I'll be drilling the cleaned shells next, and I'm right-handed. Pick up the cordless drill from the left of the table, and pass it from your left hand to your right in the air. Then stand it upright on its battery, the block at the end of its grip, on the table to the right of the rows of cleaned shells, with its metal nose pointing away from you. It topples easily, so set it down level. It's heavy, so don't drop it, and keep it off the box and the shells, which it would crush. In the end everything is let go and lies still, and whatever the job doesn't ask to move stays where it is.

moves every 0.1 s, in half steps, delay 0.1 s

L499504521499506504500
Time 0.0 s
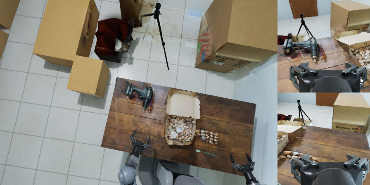C584 R671779178497559580600499505103e639731034 L508778213535556575590504456104e492746071

L498508542496510509500
L496512573492522518500e367510604
L495516594488530526500e331494648
L489518602487536532500
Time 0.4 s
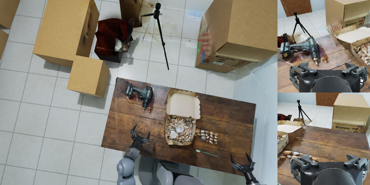C584 R671779178497559580600499505103e639731034 L508780226538564567581512443104e472743089

L489520596486540534500e313370692
L485522588485540537500e358356697
L484520584485538537500
L484516582484538535500
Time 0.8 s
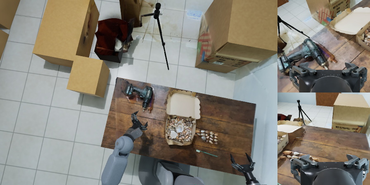C584 R671779178497559580600499505103e639731034 L508784244537580548556522420104e443722125

L482512585485538537500
L472512585485536539500e535526640
L488514592483544539500e564582649
L491504612482550544500e585574672
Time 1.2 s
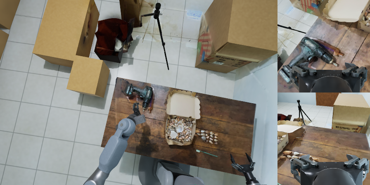C584 R671779178497559580600499505103e639731034 L505788255529590532531522408104e444713155

L493502619483552546500e598544684
L489502618483550546500e604512676
L486502609486542541500e601488648
L482514593486534534500
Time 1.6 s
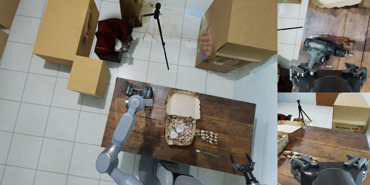C584 R671779178497559580600499505103e639731034 L504790276508599514490514402104e462720183

L484522584487530530500
L484522568489522523500
L484518551492514517500e564468556
L486510526496504507500e530476530
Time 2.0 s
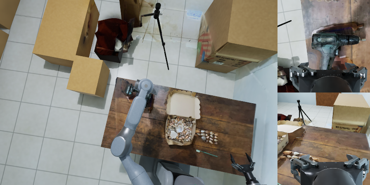C584 R671779178497559580600499505103e639731034 L503794290493600506469503405104e477717200

L490500511
L492498502
hold
hold
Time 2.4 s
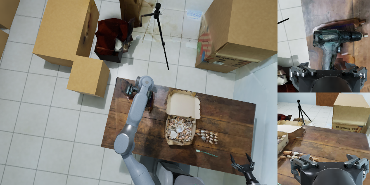C584 R671779178497559580600499505103e639731034 L502794291492600505470503405104e480715203

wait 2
L500518500
L500536500
L497560497
L498570499e509512502
L495560497e507504502
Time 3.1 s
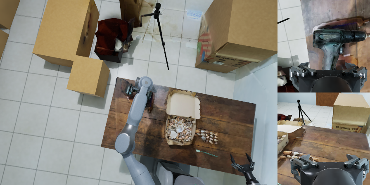C584 R671779178497559580600499505103e639731034 L502804292493600506470504405104e481717203

L491542498
L497530503
L498534500
L500536498
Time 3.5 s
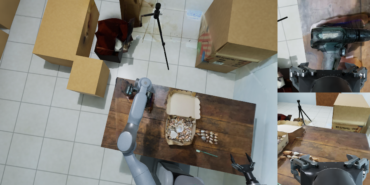C584 R671779178497559580600499505103e639731034 L501811293492600506470503405104e483718203

L498534499
L498520499500502500460e500498502
L497508497500502500460e496494501
L496498501500500502460
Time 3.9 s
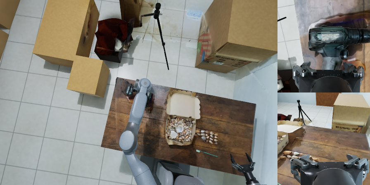C584 R671779178497559580600499505103e639731034 L500816292493600505469503405086e485719204

L501496504502500501460
L501496504502500501460
L501496504502500500460
L501498504
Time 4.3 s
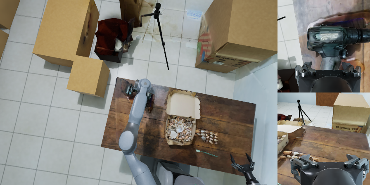C584 R671779178497559580600499505103e639731034 L500816292492600506469503405086e484719203

L501498504
L501496504
L501496504
L501498504
L501498504
L501496504
L501496504
L501498504
R500500500500500500494 L505480513
R500500500500500500494 L509462520505500497490
R500500500500500500495e519480493 L515422519505500497490
Re525474492 L519386518505500497490
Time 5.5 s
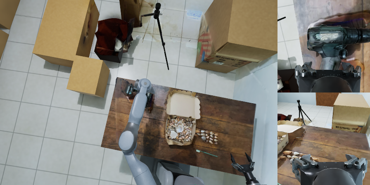C584 R671778178497559581600499505098e639730034 L500812291492600505470503405086e482717203

L541360516510494489490
L561354513514490480490
L583362504517484471490
Re519480495 L596370503522478464490e442462467
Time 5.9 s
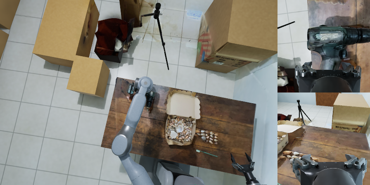C584 R671779178497559580600499505098e643728034 L509788292503599511480512403086e474710200

R506496517500498498500e545488505 L602388497525476459490e440474459
R510492531 L600398495525474459490
R521482557495494497500 L601416491524474457490
R525476576493492496500e625520563 L604424488524474457490
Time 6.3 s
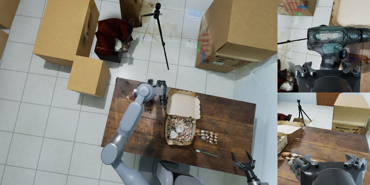C584 R673776186495562579600498508098e659728041 L530770290530590531511529405086e462709190

R531462597493488489500e656506588 L604430488524474457490
R527462600491484488500 L604432486524474457490
R526456605491482488500 L603438484524474457490
R524456603486482487500e674366635 L599440483525474461490
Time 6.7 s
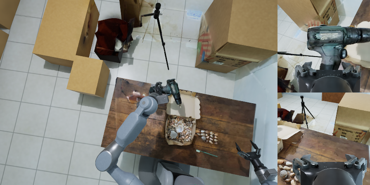C584 R677769204491566575598493518098e685721059 L547763287545575548537533413086e457713183

R520456602483480484500e645348649 L605440484527474460490
R516450603485476481500 L614444477526474456490
R509444601482474480500 L621446474526474454490
R505442600481474480500 L624442475526474454490e537568509
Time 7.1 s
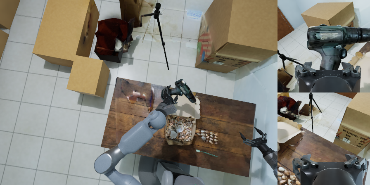C584 R677758226486577562591485539098e709688093 L568758283548551571568530433086e459722180

R496436598480472478500 L626442476526476454490e556574519
R491436595480470478500 L626444476528474454490
R479434590480470476500 L635454470525474452490
R476434584478470477500e422356648 L640456467525474452490
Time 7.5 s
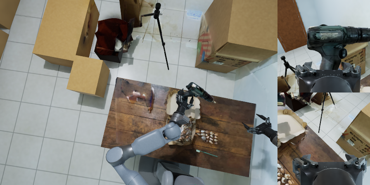C584 R673747242486587548579481558098e706661121 L589754279544528585585519450086e474739182

R463434575478468477500e397364639 L641460469522474457490
R465430575480470476500 L636468474521474462490
R455436565480470476500 L626476476517482469490e662578480
R445438559480470476500e368432608 L618482478513488478490e646556475
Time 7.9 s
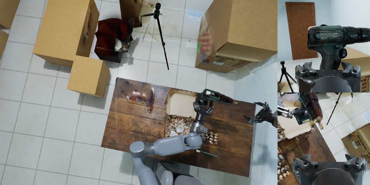C584 R661733256492596526556483581098e682638150 L621753271533507594594501467086e505758181

R426438550480468478500e359442595 L581486488509492485490
R422440542480470478500 L556478494508494492490
R421450528483474482500 L527472499507496494490
R418462519486478485500 L513464501507500494490
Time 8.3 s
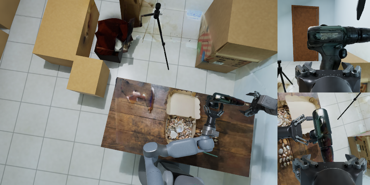C584 R646724261500599512537489592098e661631164 L630756269530505595596499470086e518763179

R436474510491486490500 L505458503507500494490e500484523
R452482506496490493500 L503458503507500494490e498482525
R482492501 L507454502509502494490
R492496502 L505454503509500494490
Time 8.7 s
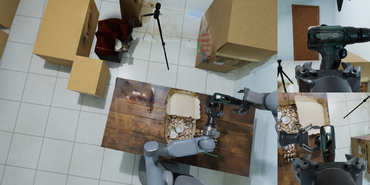C584 R636721262505600508529491595098e650630170 L630756270529505595596499471086e519762181

L507458502507500494490
L507456502507500494490
L509456502507502494490
L507458502507502494490
L507458502507502494490
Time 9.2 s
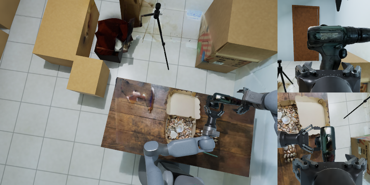C584 R636720263505600508529491595098e650630170 L630756270530505595596499470086e519762181

L505458503507500494490
L506456500507500494490
L506456500507500494490
L508456500507502494490
L508456500507502494490
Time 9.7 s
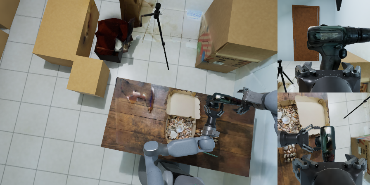C584 R636720263505600508529491595098e650632171 L629756270529505595596499471086e519762181

L508456500507502494490
L507456502507500494490
L507456502507500494490
R501514504497500503500 L506456500507500494490
R501530510493500504500 L507456502507502494490
R501556514491502504500 L507456502507502494490
R500572515493500504500 L507456502507502494490
R500566508 L506456500507500494490
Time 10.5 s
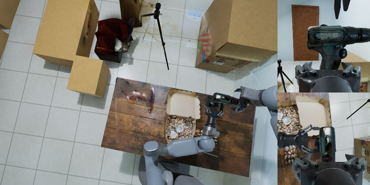C584 R636731265502600502529497596098e650637176 L629756270529506595596499471086e519762181

R499552504 L506456500507500494490
R499540502 L506456500508500492490
R500538498 L508456500508502492490
R500534498e517520508 L508456500507502494490
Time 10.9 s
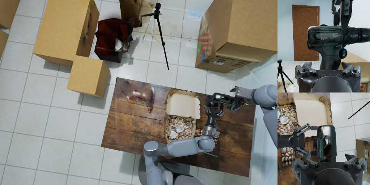C584 R636739266502600503529497596098e651642179 L629756270529505595596499471086e519762181

R498532499e517520508 L508458500507502494490
R495522497499502502460 L506458500507500494490
R497510497498500500460 L506458500507500494490
R500502498500500500460 L506458500507500494490
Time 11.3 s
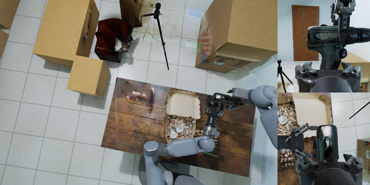C584 R636742266501600502529498596068e653644180 L629756270529505595596499471086e519762181

R500500500500500500460 L508458500507502494490
R500500500500500500460 L508458500507502494490
R500500502500500500460 L508456500507502494490
R500500502502500500460 L508456500507502494490
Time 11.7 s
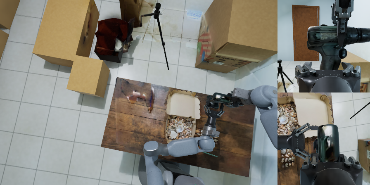C584 R636743265501600501529498596051e653644179 L629756270529505595596499471086e519762181

R500498502502500500460 L508456500507500494490
L508456500507500494490
L508456500507502494490
L508456500507502494490
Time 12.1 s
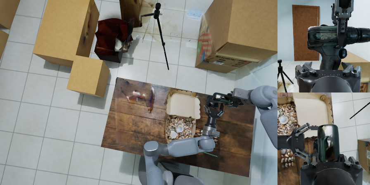C584 R636743265501600502529498596051e653643179 L629756270529505596596499471086e519762181

L508456500507502494490
L508456500507502494490
L508456500507502494490
L508456500507502494490
L508462500507500494490
R500506500 L508466498507500494490
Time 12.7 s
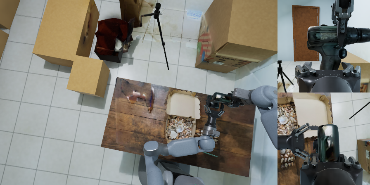C584 R636741266501600503529497596051e653643179 L629755270529505596596499471086e519761181

R500506500 L506470499505502495490
R500508500 L506472499505502495490
R500508500 L508472498505500495490
R500508500 L508472498505500495490
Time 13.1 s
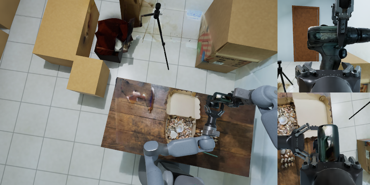C584 R636741266501600503530497595051e653643179 L629755270529505595596499471086e519761182

R500508500 L508472498505500495490
R500510500 L506472499505502497490
R501500504 L500494502502500500490
R501490510502502501490 L495516505501498504490
R502482516506502500490 L489536507498496507490
R501474518506502500490 L485558508496496509490
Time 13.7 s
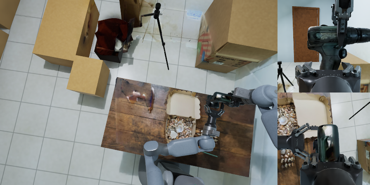C584 R636741266501600503530497595051e653643179 L629754271529503596596500471086e519761182

R501474514 L487554505494496508518
R501476514 L488552503492498508518
R501478512 L488552501491498506516
R501480510 L490546501493498506506
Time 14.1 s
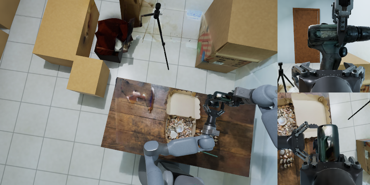C584 R636740267501600504530496595051e653643179 L629755272528503596596500472102e519761182

R500482508 L490546501493498506500
R500482508 L489546499493498506500
R500482508 L489546499493498506500
R500482508 L489546499493498506500
R500484508 L484546479491498506500
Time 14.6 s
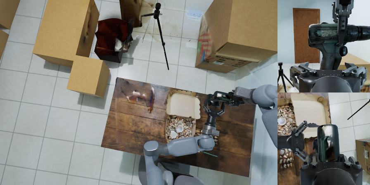C584 R636739268501600504530496595051e653643179 L629755272528502596596500472103e518762181

R500490506 L478544460491498506500
R499494504 L461540425493498506500
R499496502 L444536403493500506500
R516496492502494500490 L423538400491500506500
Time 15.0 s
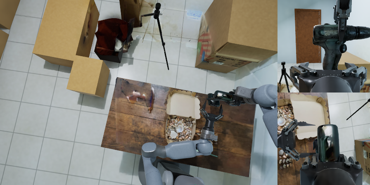C584 R636739268501600505531495595051e654642178 L622755260527503596596500473103e511764176

R534496479504490499490 L407530408493500506500
R568500452506478499490 L418532438493500506500e421514431
R588506430506466499490 L437536464493500506500e440512435
R594516406506458499490 L463540485491500504500
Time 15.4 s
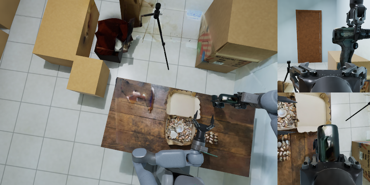C584 R652739259501599510511490599051e667638166 L606753247528503596596501472103e498765168

R590522397508450498490e607486394 L484542494491500506500
R577526390508446498490e607500386 L497540495493500506500
R569530390506446500490 L497542497493500506500
R556534393507444502490 L497542497493500506500e500510477
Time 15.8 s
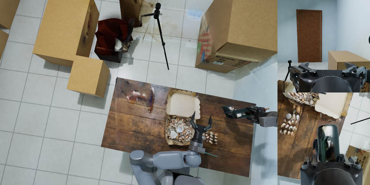C584 R669743241499599516478484596051e685638147 L605753247528502596596500472103e495766165

R555534398507444504490 L495544497492498508500e500510475
R551538399508446506490 L495548495492498508500
R547540401508446506490 L495544495491498506500
R540544403506444509490 L495544495491498506500
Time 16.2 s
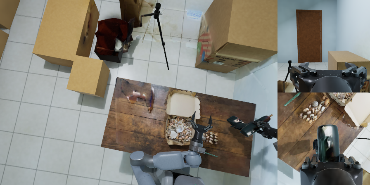C584 R684752218488598519438478576051e701647122 L605753247528503596596501472103e496767163

R536544406505444511490e559610392 L495544495493500506500
R530552408508452506490e480456452 L495544495493500506500
R512532450504470507490 L495544495491500506500e497506480
R519528427502458510490e329280648 L497544495491500506500e499508480
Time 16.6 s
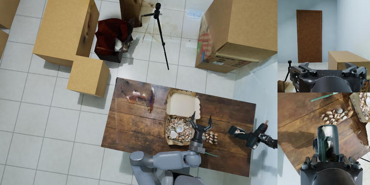C584 R687760209478596520422471556051e701648116 L605753247528503596596500472103e496767163

R540548397500450508490e394374601 L497542495493498506500
R555572365496444509490e455454552 L497542495493498506500
R536568373495450512490e484490535 L497546497491500506500
R512560400493464512490 L495546497491500506500
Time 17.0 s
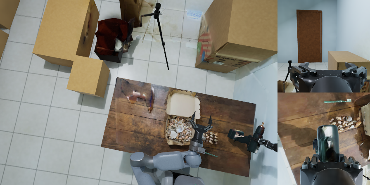C584 R694769196472595515411468532051e693635125 L605753247528503596596500472103e496768162

R499532449493488506490 L495544495493500506500
R493506496e493498514 L495542495494498508500
R492496508e489492515 L497544495492500508500
R493500498 L497544495491500506500
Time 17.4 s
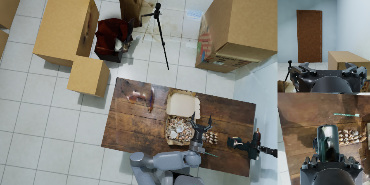C584 R695773190469594512410467528051e693636126 L605753247528503596596501472103e496767162

R494504493 L497544495493500506500
R493502496 L497542497493500506500
R493502496 L497544497491500506500
R493502496 L495546495491498506500
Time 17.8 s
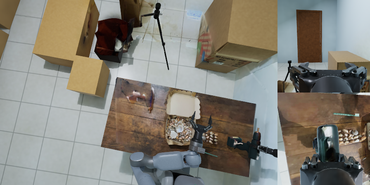C584 R695773190469594512410467528051e692635127 L605753247528503596596500472103e496767162

R493502496 L495544495494498508500
R493500498 L497544495494500508500
R493500498 L497546495491500506500
R496500499 L497544497491500506500
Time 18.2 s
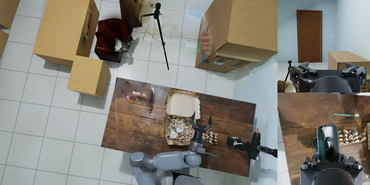C584 R695773189469594511410467528051e692635127 L605753247528503596596500472103e496768162

L497544497491500506500
L497542495493500506500
L497542495493500506500
L497542495493498506500
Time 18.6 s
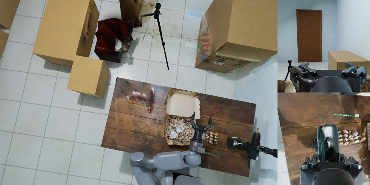C584 R694773189469594511410467528051e692635127 L605753247528503596596500472103e496768162

L497544495492498508500
L497544495492500508500
L497544495491500506500
L497542495493500506500
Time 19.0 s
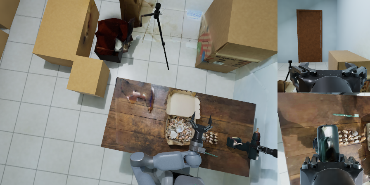C584 R694773189469594511410467529051e692635128 L605753247528503596596501472103e496768162

L497542497493500506500
L497542497493500506500
L495544495493500506500
L495544495491500506500
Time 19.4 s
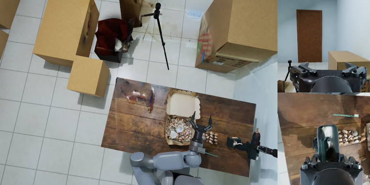C584 R694773189469594511410467528051e692635128 L605753247528502596596500472103e496768162

L497544497491500506500
L497542495493500506500
L497542495493498506500
L497544497494498508500
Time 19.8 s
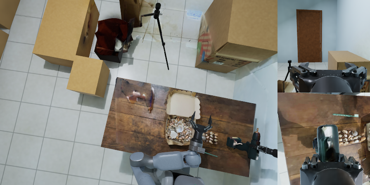C584 R694773189469594511410467528051e692635128 L605753247528502596596500472103e496767162

L497546495492500508500
L497546495492500508500
L497544495491500506500
L497542497493500506500
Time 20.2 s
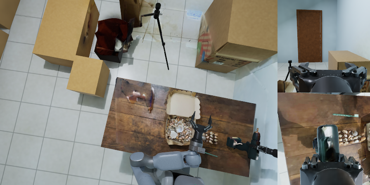C584 R694773189469594511410467528051e692635128 L605753247528503596596500472103e496768162

L497542497493500506500
L497542495493500506500
L495544495491500506500
L495544497491500506500
L497542497493498506500
L497542495494498508500
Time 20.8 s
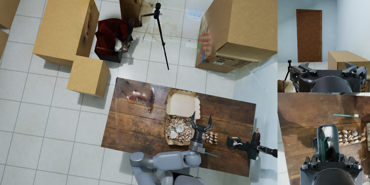C584 R694773189469594511410467528051e692635128 L605753247528503596596500472103e496767162

L497544495492500508500
L497544495491500506500
L495542495493500506500
L495542497493500506500
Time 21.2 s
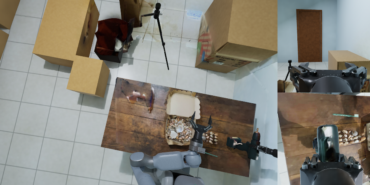C584 R694773189469594511410467528051e692635128 L605753247528503596596500472103e496768162

L497542497493500506500
L497542495493500506500
L497542495491498506500
L497544497491498506500
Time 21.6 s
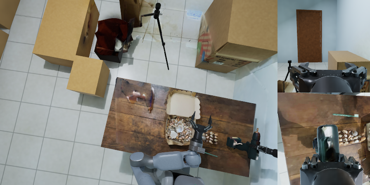C584 R694773189469594511410467528051e692635128 L605753247528503596596500472103e496767162

L497544497493500506500
L495544497493500506500
L495544495492500508500
L495544495492500508500
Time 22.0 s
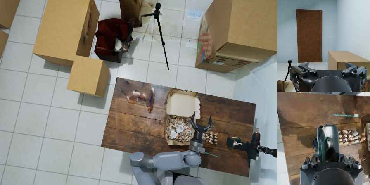C584 R694773189469594511410467528051e692635128 L605753247528503596596500472103e496768162

L495542495493498506500
L495542497493498506500
L497544497493500506500
L497544495491500506500
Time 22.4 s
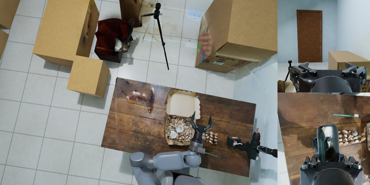C584 R694773189469594511410467528051e692635128 L605753247528502596596500472103e496768162

L497546495491500506500
L497544495491500506500
L495544497493498506500
L495542497493498506500
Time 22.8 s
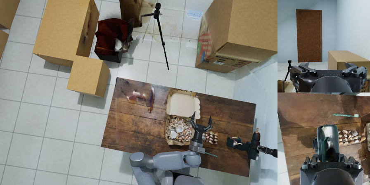C584 R694773189469594511410467528051e692635128 L605753247528503596596500472103e496767162

L495544495494500508500
L497544495492500508500
L497544495491500506500
L497542495493500506500
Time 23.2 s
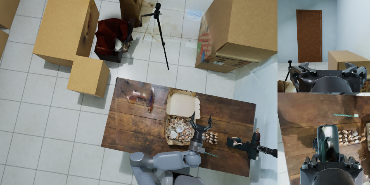C584 R694773189469594511410467528051e692635128 L605753247528503596596501472103e496767162

L497540497493498506500
L497542497493500506500
L497544495491500506500
L495544495491500506500
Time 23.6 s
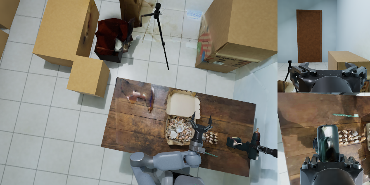C584 R694773189469594511410467528051e692635128 L605753247528503596596500472103e496768162

L497542495493498506500
L495542497493498506500
L497544497491500506500
R502504501502500501490 L497544495491500506500
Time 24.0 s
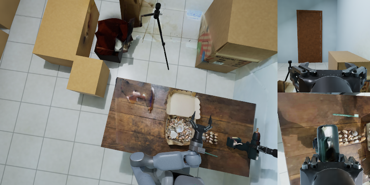C584 R694773189469594511410467528051e692635128 L605753247528503596596500472103e496768162

R502510501 L495542495493500506500
R505508503e482490534 L495542495494500508500
R509508504504502501490e472484546 L497544495494500508500
R511510503 L497542495491500506500
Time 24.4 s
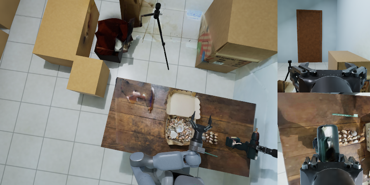C584 R693774190467593513411464528051e691635131 L605753247528502596596500472103e496767162

R512512497 L497542497491498506500
R510510498502502500490e486496528 L497542497493498506500
R511510503504502501490e485498531 L497544495493500506500
R510508499 L495546495492500508500
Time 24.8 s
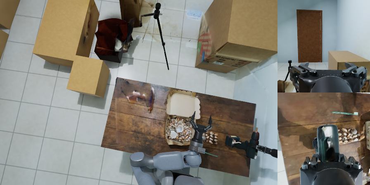C584 R694776191466593515411463528051e688634136 L605753247528502596596500472103e496768162

R510512498 L497544495492500508500
R506512500e489502523 L497542495493500506500
R507512502e486500528 L497542495493500506500
R506512500 L497542495493500506500
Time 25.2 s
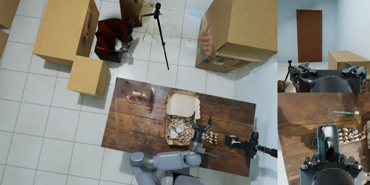C584 R694778191466593515412463528051e687635140 L605753247528503596596500472103e496767162

R508514498 L497544495491500506500
R508514498 L497544495491500506500
R506514500e494504518 L497544495493500506500
R507514502e493504520 L497542497493498506500
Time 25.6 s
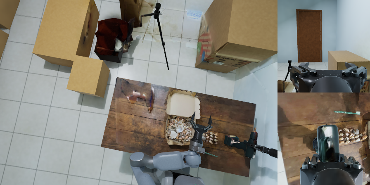C584 R695781190466593515412463528051e686636143 L605753247528502596596500472103e496768162

R506512500 L495544497492498508500
R505516495 L497544495492500508500
R500500500 L495544495493500506500
R500500500 L495542497493500506500
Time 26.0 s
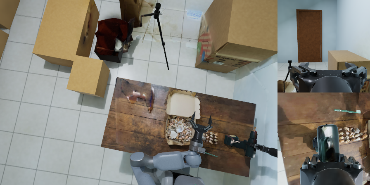C584 R695781191466593516411463528051e686636145 L605753247528503596596500472103e496768162

L497544497491500506500
L497544495491500506500
L497542495493498506500
L497542495493498506500
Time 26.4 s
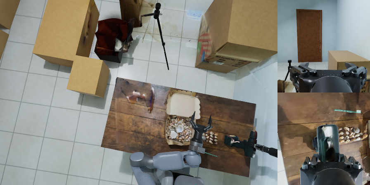C584 R695781191466593515411463528051e685636145 L605753247528503596596500472103e496768162

L497544495491500506500
L497546495492500508500
L495544495494500508500
L495542497493500506500
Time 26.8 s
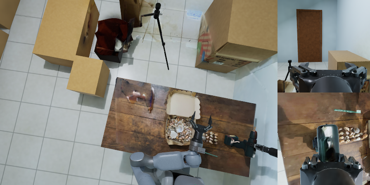C584 R695781191466593515411463528051e685636145 L605753247528503596596500472103e496768162

L497544497491500506500
L497544495491500506500
L497542495493498506500
L497542495493498506500
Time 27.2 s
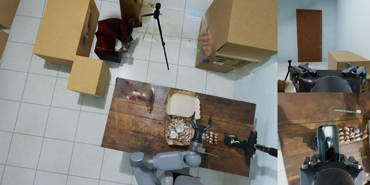C584 R695781191466593515411463528051e685636145 L605753247528503596596500472103e496767162

L497544497493500506500
L495546497491500506500
L495546495492500508500
L495544495492500508500
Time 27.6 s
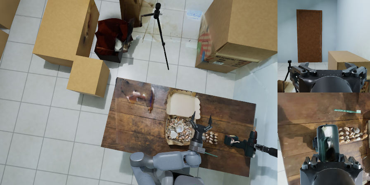C584 R695781191466593515411463528051e685636145 L605753247528503596596500472103e496768162

L497542495493500506500
L497542495493498506500
L497544497493498506500
L497546497491500506500
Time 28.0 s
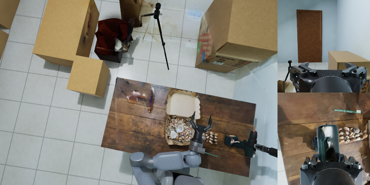C584 R695781191466593515411463528051e685636145 L605753247527502596596500473103e496768162

L497544495492500508500
L497542495494500508500
L495542495493500506500
L495542495493500506500
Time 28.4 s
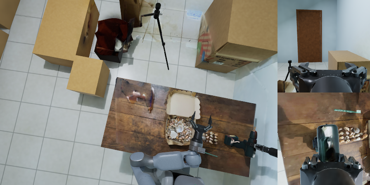C584 R695781191466593515411463528051e685636145 L605753247528503596596500472103e496768162

L497544495491500506500
L497542495491500506500
L497542497493498506500
L497542497493498506500
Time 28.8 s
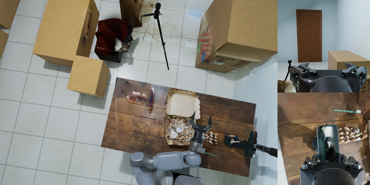C584 R695781191466593515411463528051e685636145 L605753247528503596596500472103e496767162

L497544497491500506500
L497544495491500506500
L495542495493500506500
L495542495493500506500
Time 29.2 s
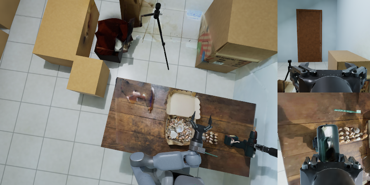C584 R695781191466593515411463528051e685636145 L605753247528503596596500472103e496768162

L495542495494500508500
L497542495493500506500
L497542495491498506500
R500506492499500502490 L497542495491498506500
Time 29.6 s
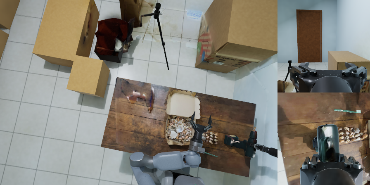C584 R695781191466593516411463528051e686636145 L605753247528503596596500472103e496767162

R498510484 L497542495493500506500
R499508486496500501540 L497544495493500506500
R497508488496500501540e496502509 L497544495492500508500
R498506490498500500540 L497544495492500508500
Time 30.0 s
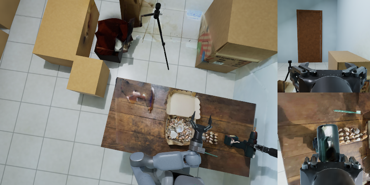C584 R694782190465593515412462529074e686636145 L605753247528503596596501472103e496767162

R500502494500500498529 L497542495493500506500
R500502494498500499515 L497542497493500506500
R501502496498500500507 L497544497493500506500
R503502495 L497544497491498506500
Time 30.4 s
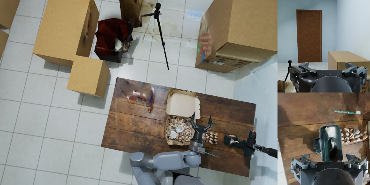C584 R694782190465593515412462529103e685636146 L605753247528503596596500472103e496768162

R503502495 L495544495491498506500
R502502493 L497544495493500506500
R502502493 L495544497493500506500
R508488492 L495544495492500508500
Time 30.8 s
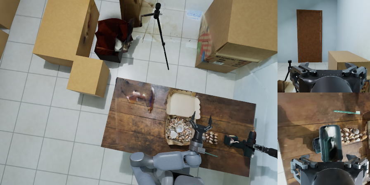C584 R694782190465593515412462529103e685636145 L605753247528502596596500472103e496768162

R514472490 L497544495492500508500
R522450490 L497544495493500506500
R528434489 L495542497493498506500
R532418488e458454490 L495544497491498506500
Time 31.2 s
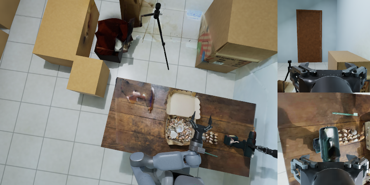C584 R697773188464592514412462529103e682631143 L605753247528502596596500472103e496768162

R534410487e450454496 L497544497491500506500
R528428489 L497544495493500506500
R521450493 L497544495494500508500
R511476493 L495544495492500508500
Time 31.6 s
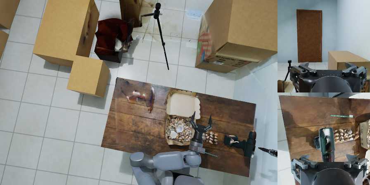C584 R701758187464592515412462529103e676625141 L605753247528502596596500472103e496768162

R509492496e485494514 L495546497492498508500
R505502495e487498516 L495542497493498506500
R505502495 L497542497493500506500
R503502495 L497544495493500506500
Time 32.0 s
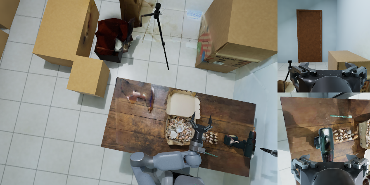C584 R701757187465592515412462529103e674624142 L605753247528503596596500472103e496768162

R503502495 L495544495493500506500
R505502495 L495544495491500506500
R505502495 L497544495492500508500
R503500495 L497542495491500506500
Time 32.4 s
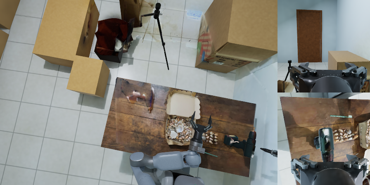C584 R701757187465592515412462529103e674624142 L605753247528503596596500472103e496767162

R503500495 L497542497493498506500
R503502495 L497542497493498506500
R503502495 L497544497493500506500
R503502495 L495544495491500506500
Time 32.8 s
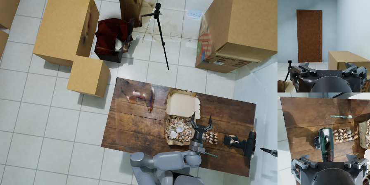C584 R701757187465592515412462529103e674624142 L605753247528502596596500472103e496768162

R503502495 L495544495492500508500
R503502495 L497542495493500506500
R503500497 L495542495493498506500
L495544495493498506500
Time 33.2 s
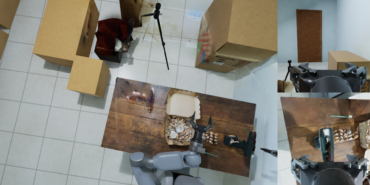C584 R702757187465593515412462529103e674624142 L605753247528502596596500472103e496768162

L497546497492500508500
L497546495492500508500
L497544495491500506500
L497542495493500506500
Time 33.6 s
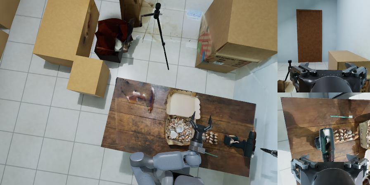C584 R702757187465593514412462529103e674624142 L605753247528503596596500472103e496768162

L497542495493500506500
L497542497493500506500
L497544497491500506500
L495544495492498508500
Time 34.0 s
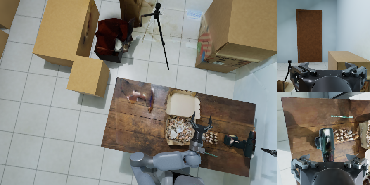C584 R702757187465593514412462529103e674624142 L605753247528503596596500472103e496768162

L495544495494498508500
L497542495493500506500
L497544497491500506500
L497544497491500506500
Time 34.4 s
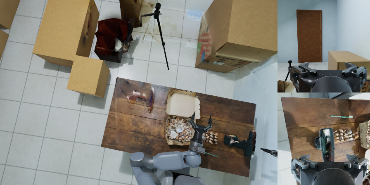C584 R702757187465593514412462529103e674624142 L605753247528503596596500472103e496768162

L497542497493500506500
L497542495493500506500
L495542495493500506500
L495542495493498506500
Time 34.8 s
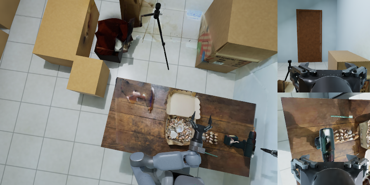C584 R702757187465593514412462529103e674624142 L605753247528503596596500472103e496768162

L497542495493498506500
L499544494491500506500
L497544495492500508500
L497544495492500508500
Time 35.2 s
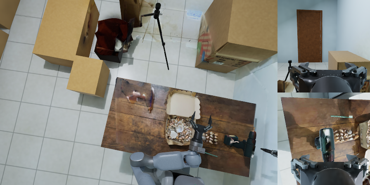C584 R702757187465593514412462529103e674624142 L605753247528503596596500472103e496768162

L497542497493500506500
L495542497493500506500
L495542497493500506500
L495542495493498506500
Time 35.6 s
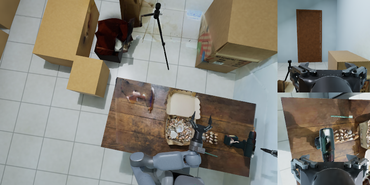C584 R702757187465593514412462529103e674624142 L605753247528503596596500472103e496768162

L497542495493498506500
L497544497491500506500
L497546497491500506500
L497544495493500506500
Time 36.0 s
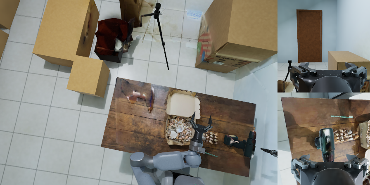C584 R702757187465593514412462529103e674624142 L605753247528503596596500472103e496768162

L495542495494500508500
L495544495492500508500
L497544495491500506500
L497542497493500506500
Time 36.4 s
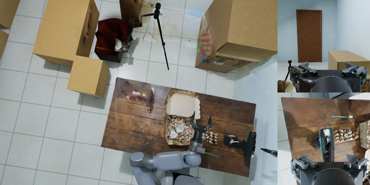C584 R702757187465593514412462529103e674624142 L605753247528503596596500472103e496767162

L497542497493498506500
L497542497493498506500
L497542495491500506500
L495544495491500506500
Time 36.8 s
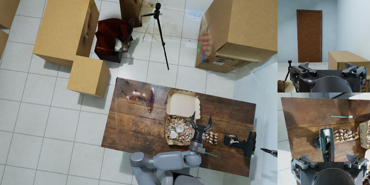C584 R702757187465593514412462529103e674624142 L605753247528503596596500472103e496768162

L495544495493500506500
L497544497494500508500
L497544497492500508500
L497544495492500508500
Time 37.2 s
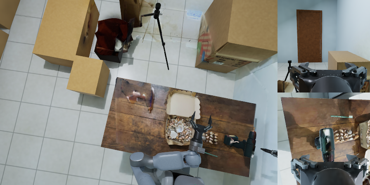C584 R702757187465593514412462529103e674624142 L605753247528503596596500472103e496768162

L497542495493498506500
L497542497493498506500
L497544497493500506500
L497544495491500506500
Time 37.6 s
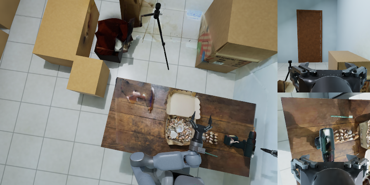C584 R702757187465593514412462529103e674624142 L605753247528502596596500472103e496768162

L497544495491500506500
L497542495493500506500
L495542497493500506500
L495544497493498506500
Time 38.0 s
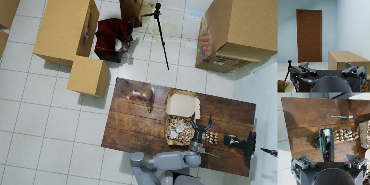C584 R702757187465593514412462529103e674624142 L605753247528502596596500472103e496768162

L497544495491498506500
L497544495492500508500
L497544495492500508500
L495542495493500506500
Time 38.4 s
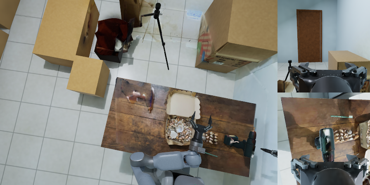C584 R702757187465593514412462529103e674624142 L605753247528503596596501472103e496768162

L497542495493500506500
L497542495493500506500
L497542495491500506500
L497542495491500506500
L497542497493500506500
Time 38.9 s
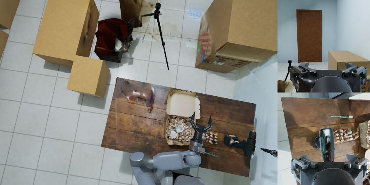C584 R702757187465593514412462529103e674624142 L605753247528503596596500472103e496768162

L497544497493498506500
L495544497494498508500
L497544495492500508500
L497544495491500506500
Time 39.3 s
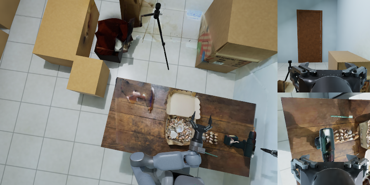C584 R702757187465593514412462529103e674624142 L605753247528503596596500472103e496768162

L497542495493500506500
L497542497493500506500
L497544497493500506500
L495544495491500506500
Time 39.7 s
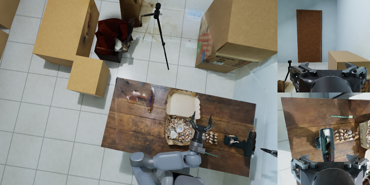C584 R702757187465593514412462529103e674624142 L605753247528502596596500472103e496768162

L495544495492498508500
L495542495494498508500
L497542497493500506500
L497546497491500506500
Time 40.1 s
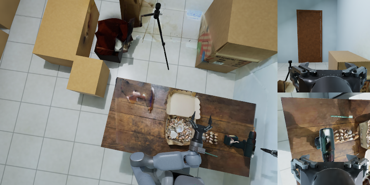C584 R702757187465593514412462529103e674624142 L605753247528502596596500472103e496768162

L497546497491500506500
L495542497493500506500
L495542497493500506500
L495544497493498506500
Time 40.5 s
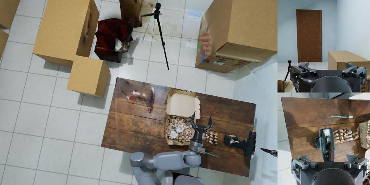C584 R702757187465593514412462529103e674624142 L605753247528503596596500472103e496768162

L497542495493498506500
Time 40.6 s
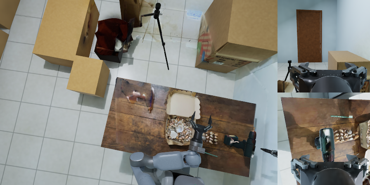C584 R702757187465593514412462529103e674624142 L605753247528502596596500472103e496767162

done
